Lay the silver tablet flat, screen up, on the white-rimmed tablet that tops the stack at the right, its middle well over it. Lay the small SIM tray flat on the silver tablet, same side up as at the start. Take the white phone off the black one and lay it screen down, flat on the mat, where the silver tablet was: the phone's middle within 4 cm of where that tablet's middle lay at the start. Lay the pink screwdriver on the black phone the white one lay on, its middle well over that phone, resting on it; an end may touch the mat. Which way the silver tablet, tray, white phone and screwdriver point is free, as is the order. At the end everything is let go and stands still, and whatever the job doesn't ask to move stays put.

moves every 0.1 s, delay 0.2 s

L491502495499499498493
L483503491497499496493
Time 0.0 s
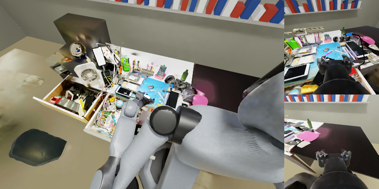C556 R674694317506560580600499494090e620649183 L517693376548557567581502441090e467643236

L467508485495497495481e495475488
L458508481494497493485e494469486
L451512476492497493475
L448511476492496492482
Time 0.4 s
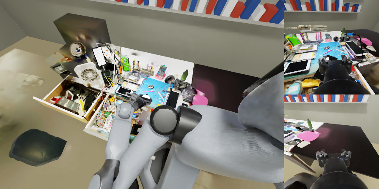C556 R674694317506560580600499494090e620649183 L505694368553556563581488443068e466636232

L451511477493495492476
L454511480494495493485
L467508485495497495486e492484500
L475506490497498498492e491486502
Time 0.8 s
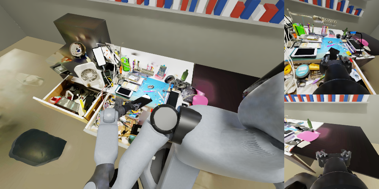C556 R674694317506560580600499494090e620649183 L490697360557555561581474447044e466630230

L488503495
L495502499
hold
hold
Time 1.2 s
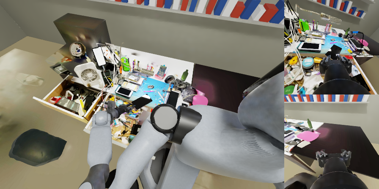C556 R674694317506560580600499494090e620649183 L484698357557556561582472450036e464626230

hold
L497504500496499493500
L495508500492498487500
L490515500488496481500
L489518499486495476500
L486521499486495476500
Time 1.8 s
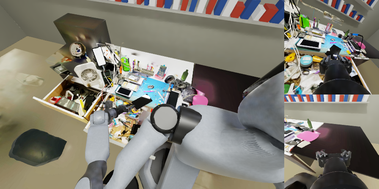C556 R674694317506560580600499494090e620649183 L484700357565550557576452455036e459628235

L486521499486495476500e474500534
L489517500489496482500e475493530
L491517497491498489500
L496509497495499494500
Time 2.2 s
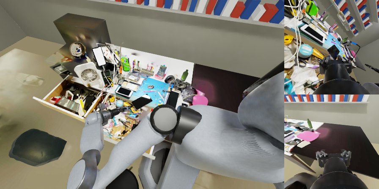C556 R674694317506560580600499494090e620649183 L480705358577536553557423471036e452630246

L498504499e496497505
Le497496502
L499502498
L499502499
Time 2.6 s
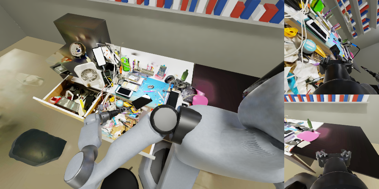C556 R674694317506560580600499494090e620649183 L479707357578534552553419474036e448629250

hold
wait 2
L502503500495498495500
L504505502491496489500
L506508504486494483500e489498519
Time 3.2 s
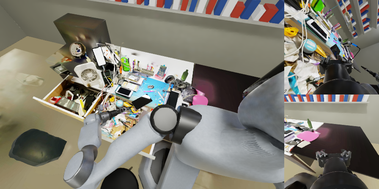C556 R674694317506560580600499494090e620649183 L479707357578533552551417477036e447629252

L507510504483492479500e486497524
L509514502482493481500
L510514503484493482500
L513507509492496490500e487491524
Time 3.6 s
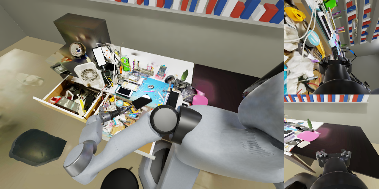C556 R674694317506560580600499494090e620649183 L482709360581523555526404502036e444629259

L516507507496500498500e489489519
L517502506
L516500506
L509499504500500499464e495494509
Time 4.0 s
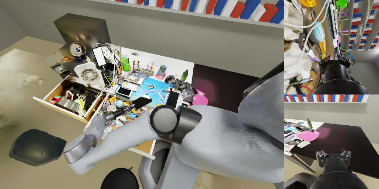C556 R674694317506560580600499494090e620649183 L488711364580520556518402510036e441627266

L504498501500500499464e495492509
L501502497499501500477
L501503497499501500487
L501503498499500501487
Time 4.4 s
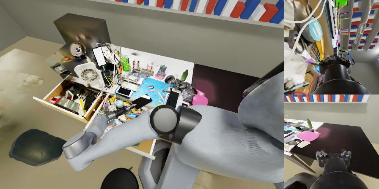C556 R674694317506560580600499494090e620649183 L490710365580519556516402510013e440626268

L500503498499500501487
L500493497500500500490
L500484497501501498490
L501472499502501496490e491475508
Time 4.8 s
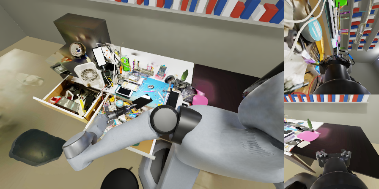C556 R674694317506560580600499494090e620649183 L490709365580519556516402510013e439624268

L502465501502501496490e489467512
L509466506502505497492
L515464515503508496492
L514471516503507497492e491481532
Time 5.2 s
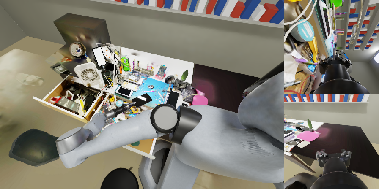C556 R674694317506560580600499494090e620649183 L491697365583514554512401507008e436616272

L510480512502505498492e492479533
L506493503500504499492
L502496502
hold
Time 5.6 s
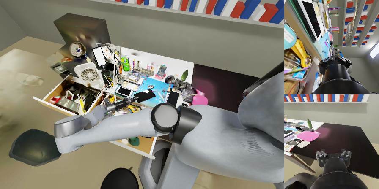C556 R674694317506560580600499494090e620649183 L495689370587510547509401504008e434610281

L500498501
L500498501
hold
hold
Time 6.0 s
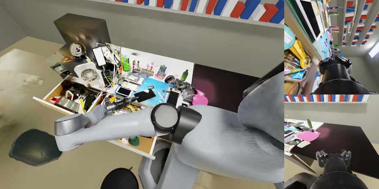C556 R674694317506560580600499494090e620649183 L494689370587510547509400504008e433610282

L501498500
L501498500
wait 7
L511499501500503500492
L523498502500507500492
L541496503500513499492e497489543
L551495502499517499492e498486558
L558496500499519500492
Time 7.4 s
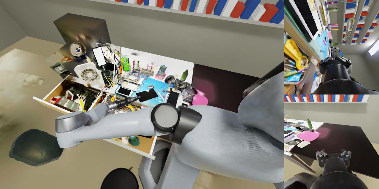C556 R674694317506560580600499494090e620649183 L503688371591509539509400502008e433609290

L558497501500519500492
L559496502500519500492
L558497502500518500492
L556500501499516500492
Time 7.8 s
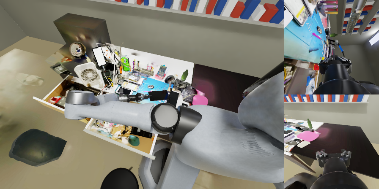C556 R674694317506560580600499494090e620649183 L526686372599509513509400500008e437604316

L553503499499515500492
L535511498499511501492
L520518499500506501492
L506518501500502501514
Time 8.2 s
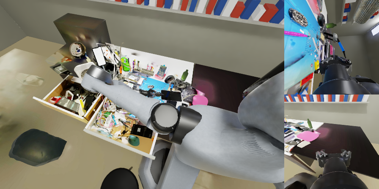C556 R674694317506560580600499494090e620649183 L547686373599508493508400498008e447601341

L501513500
L498511501500500501511
L499511500
L499510501500500501513
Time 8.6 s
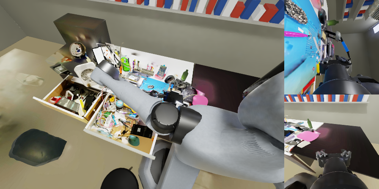C556 R674694317506560580600499494090e620649183 L548691373599508491508400498021e453602350

L499509501500500501513
L499507500500500501509
L499505500
L499503500
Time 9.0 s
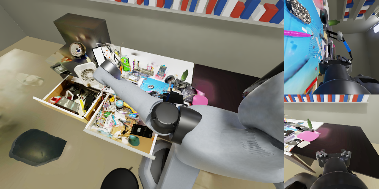C556 R674694317506560580600499494090e620649183 L549693373599508491508400498033e455603351

L499502501
L499503501
L499503500
L499503500
L499503500
L499503500
L499503500
L499502500
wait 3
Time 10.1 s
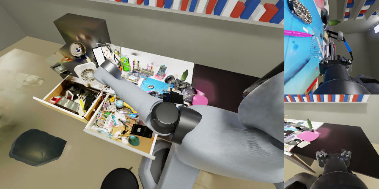C556 R674694317506560580600499494090e620649183 L549694373599508491508400498034e455604351

L488501501
L478501502
L468502504
L464501504
L455501502500489504500
L449501498499479507500
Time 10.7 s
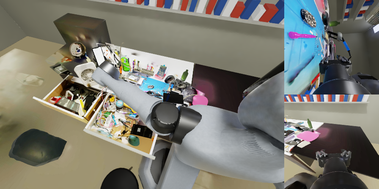C556 R674694317506560580600499494090e620649183 L537693373599508491508400498034e449604342

L446497490498472507494
L450492492500469506494
L448488499501466507493
L447488502500468509500e504478412
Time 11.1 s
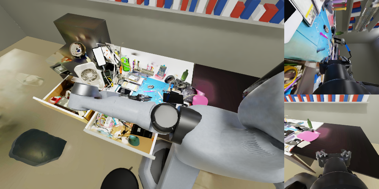C556 R674694317506560580600499494090e620649183 L515696371594522527521402506029e436603307

L451492515498473511500e506470453
L454501523494478513500
L460501536493481513500
L464502541492484513500
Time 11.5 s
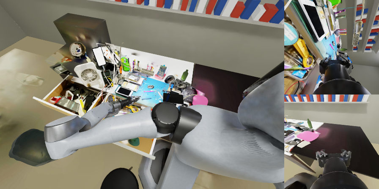C556 R674694317506560580600499494090e620649183 L494696378569538561532408522026e434601275

L467501543493485512500e499506503
L467503544493485512500e498513507
L470501543493486511500
L472500541494487511500
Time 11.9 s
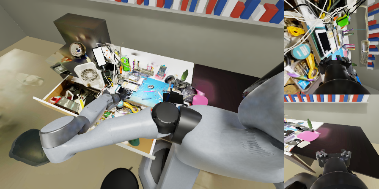C556 R674694317506560580600499494090e620649183 L477699395543559569541420543026e435600275

L479500531496491508500e497512516
L486499521497494505500e499514510
L492499511499496502500
L499499504
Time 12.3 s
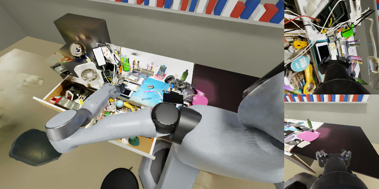C556 R674694317506560580600499494090e620649183 L468700408525568568543429555026e433604280

hold
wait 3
L502505506
L505510512
L505514508
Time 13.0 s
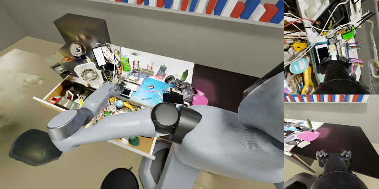C556 R674694317506560580600499494090e620649183 L468701410524568569543429556026e433606282

L501515501e500510505
L496511492e501511492
L495505488
L495502486
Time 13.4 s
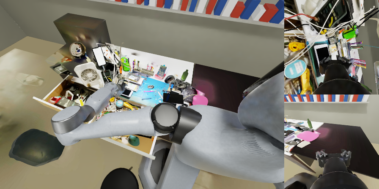C556 R674694317506560580600499494090e620649183 L469706411524568569543429555026e433607285

L496502484
L497503488e502505488
L499503494e501506493
L501503497
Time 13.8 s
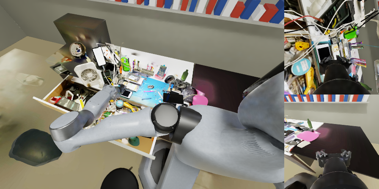C556 R674694317506560580600499494090e620649183 L467705407524568570543428555025e434608280

L501503497
L500503497
L500503497
L501502497
L500502497
L500502497
L500502497
L500502497
L500502497
L500502498
L500502498
L500502498
L500502498
L500502498
L500502499
L500502499
L500502499
L500502499
L500502499
L500502499
L500492498
L499483497
L493482483509498494500
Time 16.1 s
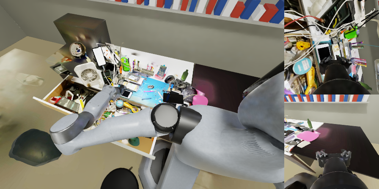C556 R674694317506560580600499494090e620649183 L467706406524569568543429556024e435610275

L489485471518496489500e519516440
L486498453518492486500e528522430
L492495454520491483500
L503499458519488484500
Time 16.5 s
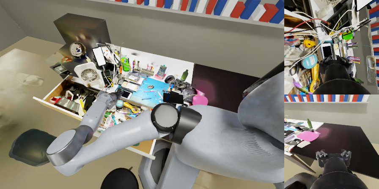C556 R674694317506560580600499494090e620649183 L463701393529551581531415543024e441614258

L512502464517485485500
L514506482513491490500
L505510498509497495500
L497504505506499499500
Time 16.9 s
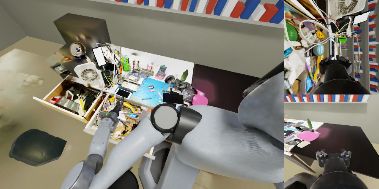C556 R674694317506560580600499494090e620649183 L467703377523527594507404526024e453623240

L496500503
L496495504
L497494504
L497494504
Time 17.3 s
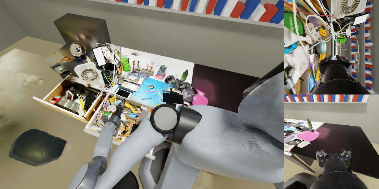C556 R674694317506560580600499494090e620649183 L467706378523523595506403522024e455628240

L497494504
L497494504
L497494504
L497494504
L498496504
L498497502
L499498501
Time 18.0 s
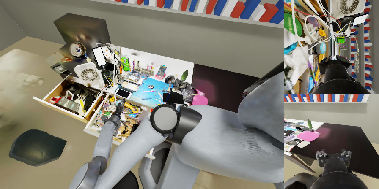C556 R674694317506560580600499494090e620649183 L466705378523522595506402521024e456629240

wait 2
L501503506
L503507512
L505507515
L505505515
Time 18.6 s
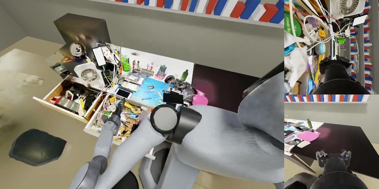C556 R674694317506560580600499494090e620649183 L466706381522522595506402521024e455630241

L504503514
L504503513
L502502508500500500476
L501501503500500500476
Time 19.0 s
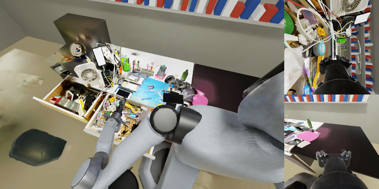C556 R674694317506560580600499494090e620649183 L468707386522522595506402521024e454634244

L500500501500500500486
L500503499499500500490
L500503499499500500490
L500503499499500500490
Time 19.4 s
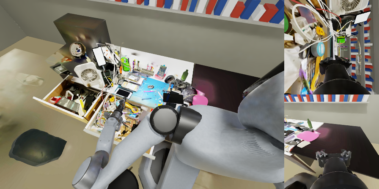C556 R674694317506560580600499494090e620649183 L468707387523521595506402520011e454634245

L500494499500500500490
L500485499502500499490
L500475500504500499491
L500470500504500499493
L501470502505500499493
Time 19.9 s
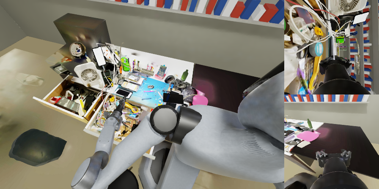C556 R674694317506560580600499494090e620649183 L468703386522520595505402519008e454633243

L501476502504500499493e505498493
L501485501
L501491502
L501495502
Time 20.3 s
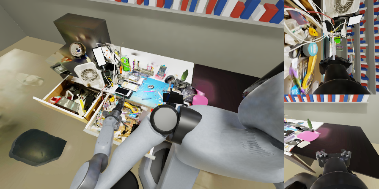C556 R674694317506560580600499494090e620649183 L468695386522516596504401515008e455631241

L501495502
L501495502
L501495502
L501495502
L501495502
L501495502
L501497501
hold
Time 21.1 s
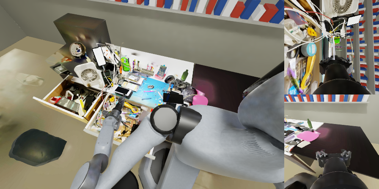C556 R674694317506560580600499494090e620649183 L468694387522515596504401515008e456631241

hold
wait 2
L503500499502501509493
L505499498503502517493
L510499497504504526493
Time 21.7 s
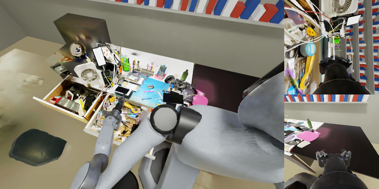C556 R674694317506560580600499494090e620649183 L468694387522515596510401513008e456630240

L512499496505505534493
L515497495506505537493
L516497495507505538493e502494494
L517497494507506538493e502494495
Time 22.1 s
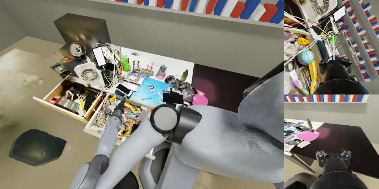C556 R674694317506560580600499494090e620649183 L472694386520518596556417503008e456628239

L516497494506506537493
L516498494506506538493
L517498494506506538493
L517498494506507537493
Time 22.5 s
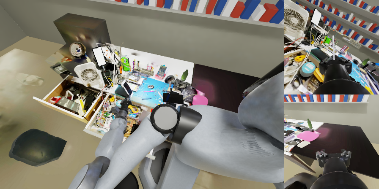C556 R674694317506560580600499494090e620649183 L478695383518520596593464490008e456625238

L517498494506507537493e506503495
L516500494506507537493e509507493
L515501495506507537493
L514502495506507537493
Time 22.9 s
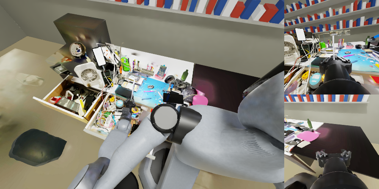C556 R674694317506560580600499494090e620649183 L483695381517521596595522479008e456624237

L513503494505507537493
L512506492504506535493
L512506491505505535493
L511510488505503535493e510509494
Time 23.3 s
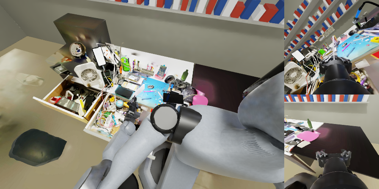C556 R674694317506560580600499494090e620649183 L487697379515523596564572473008e459627235

L511513486504502534493e511510493
L509517484503500532493
L508519482504499531493
L506523487502499519493
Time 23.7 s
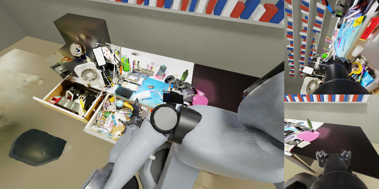C556 R674694317506560580600499494090e620649183 L489700374506522597517596477008e462631233

L504526493500499507493
L501519498501500503514
L501514499
L501510499500500500522
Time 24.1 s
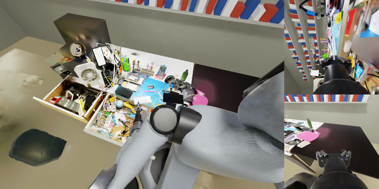C556 R674694317506560580600499494090e620649183 L490708371501520598499598480009e465636233

L502508498500500500514
L501505498500501500508
L501503499e496499503
L500502499
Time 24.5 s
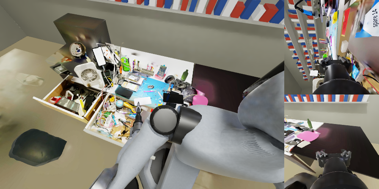C556 R674694317506560580600499494090e620649183 L491711371501520598499598480031e466638234

L500502498
L500502498
L500502498
L500502498
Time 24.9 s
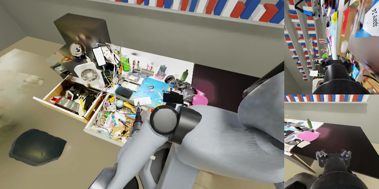C556 R674694317506560580600499494090e620649183 L491711371501520598499598480031e465638235

L500502498
L501502499
hold
hold
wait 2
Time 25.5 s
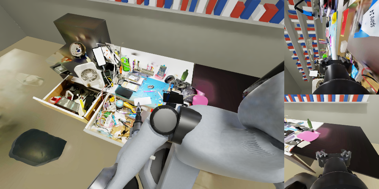C556 R674694317506560580600499494090e620649183 L491711370501520598499598480031e464636234

L500500490
L500500479
L501495477495508500500
L501487482492516501500
L500474496489524502500
L503471504485529501500
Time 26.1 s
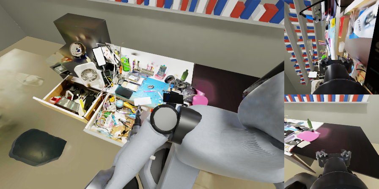C556 R674694317506560580600499494090e620649183 L491709363512525596496597475031e458624237

L510472520479523499500
L516480530473515497500
L528482540471508495496
L527488546470501496500e479510548
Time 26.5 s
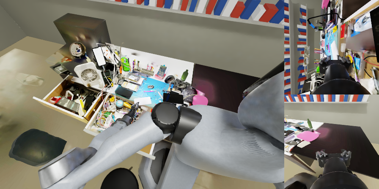C556 R674694317506560580600499494090e620649183 L494702369541553574489583446031e442602254

L529492548470499496500e479527563
L526495552470498496500
L521501553471498496500
L515507552471497497500
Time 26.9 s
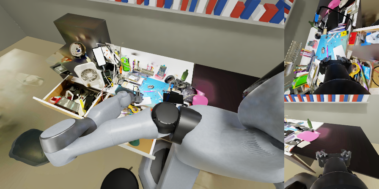C556 R674694317506560580600499494090e620649183 L505703384545580540496546412028e435602281

L508508541477497498500
L503505532485498499500
L498504516493499500500
L497502507
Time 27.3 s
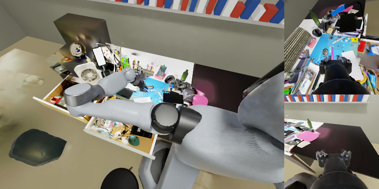C556 R674694317506560580600499494090e620649183 L511705399548587511500513401028e435604314

hold
hold
hold
L506506500
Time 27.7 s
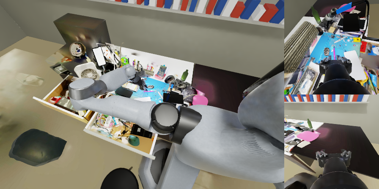C556 R674694317506560580600499494090e620649183 L511705401548587511500512401028e437603319

L511511500500499500500
L511514499
L508515498
L504514498
L501512498
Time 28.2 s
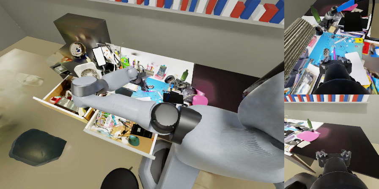C556 R674694317506560580600499494090e620649183 L514710401548587512501513401028e438603322

L500507499499499500472
L499505498499499501472
L497504499499500501484
L498502499500500500493
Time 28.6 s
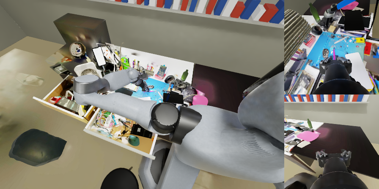C556 R674694317506560580600499494090e620649183 L515713401548587511501512401008e438603324

L498502499500500501493
L498502498499500501493
L498491497
L498480496
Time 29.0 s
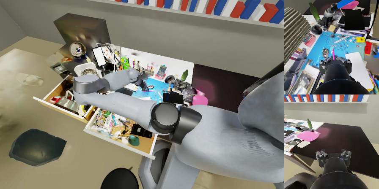C556 R674694317506560580600499494090e620649183 L515713401548587511501512401007e438603324

L501473499
L502474500
L502485500
L502494501
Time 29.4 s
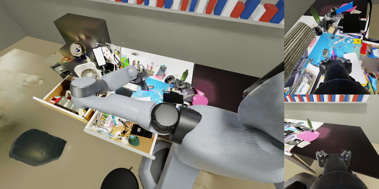C556 R674694317506560580600499494090e620649183 L514705399547588510501511401007e437603320

hold
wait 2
L489499501
L478499500501501500493
L462499502501501500493
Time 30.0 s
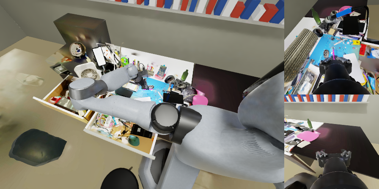C556 R674694317506560580600499494090e620649183 L513703399548587510500511401007e436604317

L453499502500502500493
L445499504500502500493
L443499504500502500493
L441500504501501500493
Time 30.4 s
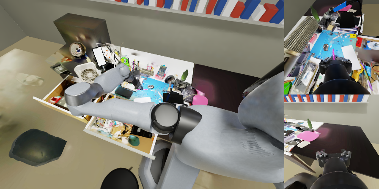C556 R674694317506560580600499494090e620649183 L496703399548587508496511401007e435604312

L441500503501501500493
L441500502500502501493
L441499503
L449503504500501500493
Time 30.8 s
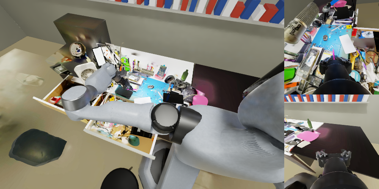C556 R674694317506560580600499494090e620649183 L473703399549587506491512401007e434605309

L458506503
L475513500
L488517499
L498517499
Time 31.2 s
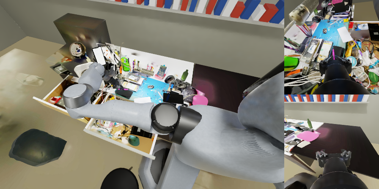C556 R674694317506560580600499494090e620649183 L456705400549587506490512401007e434604311

L499516499
L499509499500501501519
L499504499500501501519
L501501500500500500516
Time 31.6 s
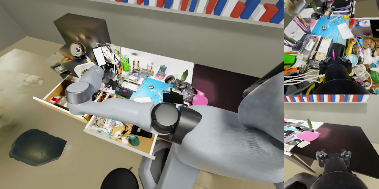C556 R674694317506560580600499494090e620649183 L456711400548587506490512401010e435604314

L500502497499501500505
L500502496
L499503497
L499503497
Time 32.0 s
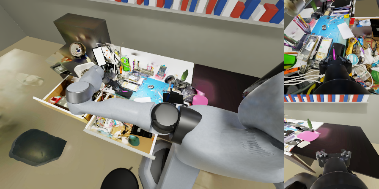C556 R674694317506560580600499494090e620649183 L456710401549587506489513401025e435604314

L499502497
L499502497
L499503497
L499503497
L499502497
L499502497
L499503497
L499503497
L499502497
L499502497
L499503497
L499503497
L499502497
L499492497
L499481497
L510477502500486499500
L520481503500474498500
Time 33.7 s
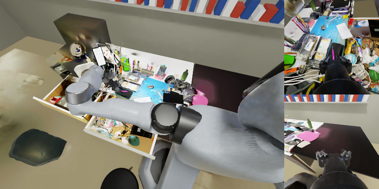C556 R674694317506560580600499494090e620649183 L455707399548588504489511401025e434604310

L527490498500471496500
L530496499501470496500
L530500496500470497500
L532500496499470497500
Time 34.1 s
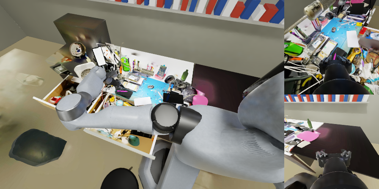C556 R674694317506560580600499494090e620649183 L463702400544586526534511407025e433607295

L532501495499470496500
L531501495499470496500
L531502495499470497500
L533501497500470497500
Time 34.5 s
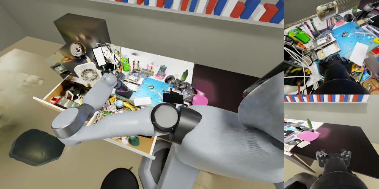C556 R674694317506560580600499494090e620649183 L473703399529585543575508434025e433610285

L533502495499470497500
L529504493497468497500e497496529
L531504492497466497500e498498543
L532504492497464497500e501494561
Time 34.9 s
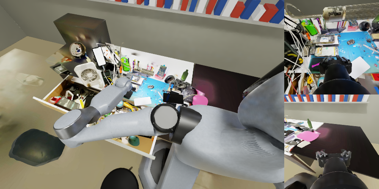C556 R674694317506560580600499494090e620649183 L484703400512584553596504472025e434612290

L532505490497463497500e506484579
L530505490497464498500e516471594
L526508498497471499500
L521510506498475499500
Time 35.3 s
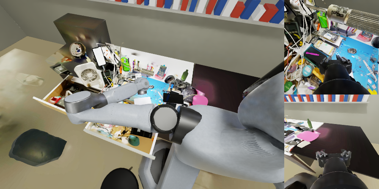C556 R674694317506560580600499494090e620649183 L496704398488585551596498527025e437606315

L506512512500486501500
L498513516500497501500e516488526
L495510508e507494510
L496502504
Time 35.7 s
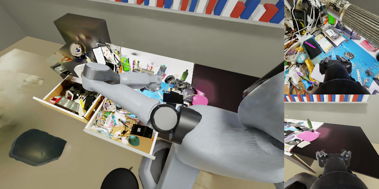C556 R674694317506560580600499494090e620649183 L502708402479586546588497547025e446597339

hold
hold
L497505502
L495510504
L495511503
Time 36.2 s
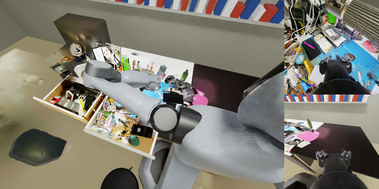C556 R674694317506560580600499494090e620649183 L502709404478586546588497547025e448596342

L497510501
L498509500
L498509499
L498507498499500501495
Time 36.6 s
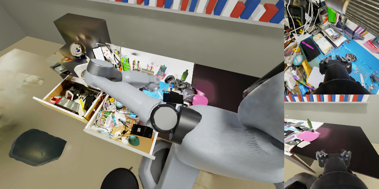C556 R674694317506560580600499494090e620649183 L501712405478586546588497547025e449596343

L497507496499500501495
L497505495499500500492
L498505494498500500492
L498504494498500500492
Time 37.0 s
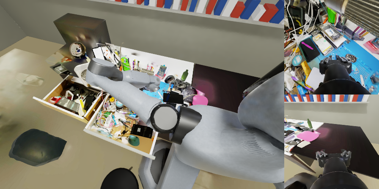C556 R674694317506560580600499494090e620649183 L501713406478585547588497547021e449596344

L498504494498500500492
L499504495498501500493
L500503495499501500495
L500503495499500500495
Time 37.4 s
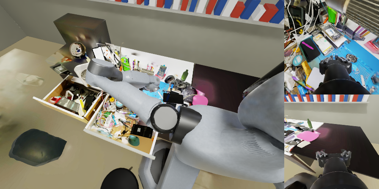C556 R674694317506560580600499494090e620649183 L500713405477586547588498547012e449596344

L500503495499500500495
L500503496499500500506
L499494494
L498484492
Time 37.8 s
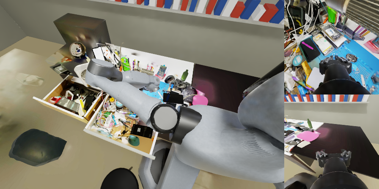C556 R674694317506560580600499494090e620649183 L500713405478585547588497547012e448596342

L499479494
L501480496
L501488498
L502496500
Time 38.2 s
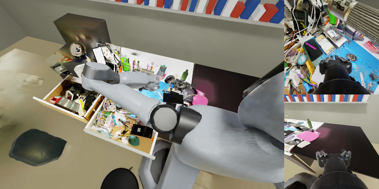C556 R674694317506560580600499494090e620649183 L499706402477586546588498547012e445597338

hold
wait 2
L505498496500509500500
L509496493500518500500
L514496486499526499500
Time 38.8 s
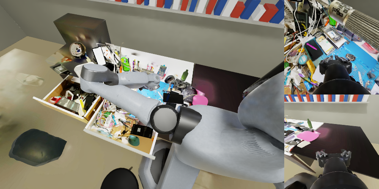C556 R674694317506560580600499494090e620649183 L500704402480585548591498542012e442599332

L518494485499532499500
L518494483499532499500
L518492485500532499500
L517493485500532499500
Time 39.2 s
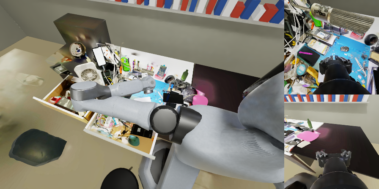C556 R674694317506560580600499494090e620649183 L506702396503586551600498497012e436608314

L515493485500532500500
L514493485500533500500e497468488
L513493486500533501500
L513495487500533502500
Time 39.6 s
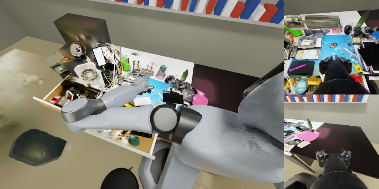C556 R674694317506560580600499494090e620649183 L514699389529585543586497448012e433610299

L516494488499532501500
L519492491500532501500
L522490495501533500500
L525490495500533500500
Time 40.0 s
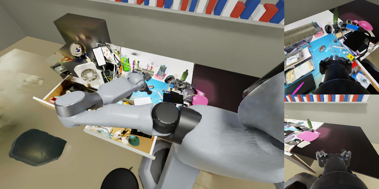C556 R674694317506560580600499494090e620649183 L521696383545586524549498413012e433602303

L525490496500532501500
L531490494500532500500
L536490493500532500500
L542494491501521500500
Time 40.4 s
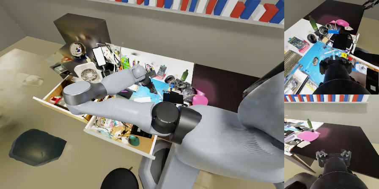C556 R674694317506560580600499494090e620649183 L533692380551586498501497400012e436602317

L546497489501509500500
L532505487500504500500
L518511492
L505514496
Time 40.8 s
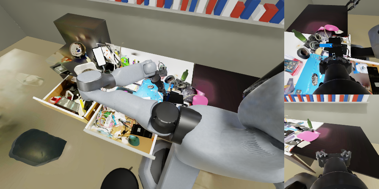C556 R674694317506560580600499494090e620649183 L549691376550586489480499402012e442604331

L501513497
L499508499e501495503
L499503500e501495502
hold
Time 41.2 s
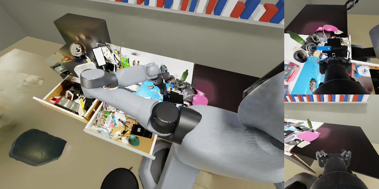C556 R674694317506560580600499494090e620649183 L551695375550586488480498402012e443604334

hold
hold
L499501500500499500516
L499501500500499500516
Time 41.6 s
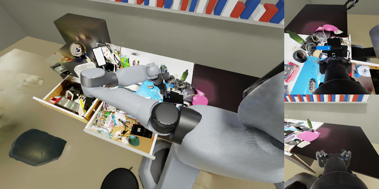C556 R674694317506560580600499494090e620649183 L551695375550586488480498402012e443603335

L499501499499500500512
L499502498
L499502499
L499502499
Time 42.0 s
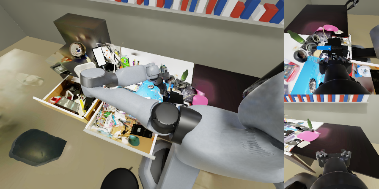C556 R674694317506560580600499494090e620649183 L551695376550586488480498402027e443603335

L499502499
L495493499
L491485501
L477480503
L465479502
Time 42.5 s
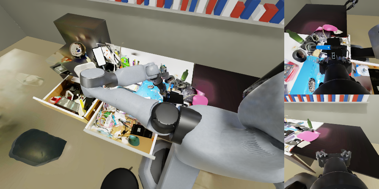C556 R674694317506560580600499494090e620649183 L548693375550586487480497402027e442603331

L460482501
L461484501
L470488502
L480491504
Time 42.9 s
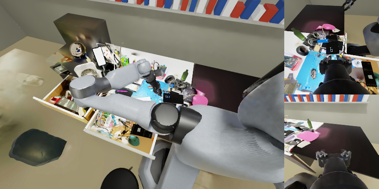C556 R674694317506560580600499494090e620649183 L533686374549586487479497402027e437603320

L491494503
L497497503
L500498502
L500498502
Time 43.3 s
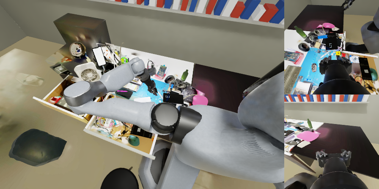C556 R674694317506560580600499494090e620649183 L528685375550586487480497402027e435604314

L500498502
L500498502
hold
hold
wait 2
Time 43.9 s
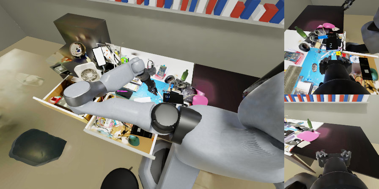C556 R674694317506560580600499494090e620649183 L528684375550586488480498402027e435604314

hold
hold
hold
hold
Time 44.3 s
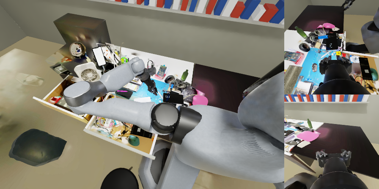C556 R674694317506560580600499494090e620649183 L528684375550586488480498402027e435604314

hold
hold
hold
hold
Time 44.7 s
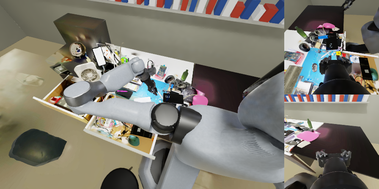C556 R674694317506560580600499494090e620649183 L528684375550586488480498402027e435604314

hold
hold
hold
hold
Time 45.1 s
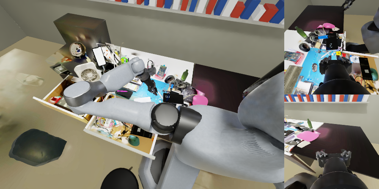C556 R674694317506560580600499494090e620649183 L528684375550586488480498402027e435604314

done
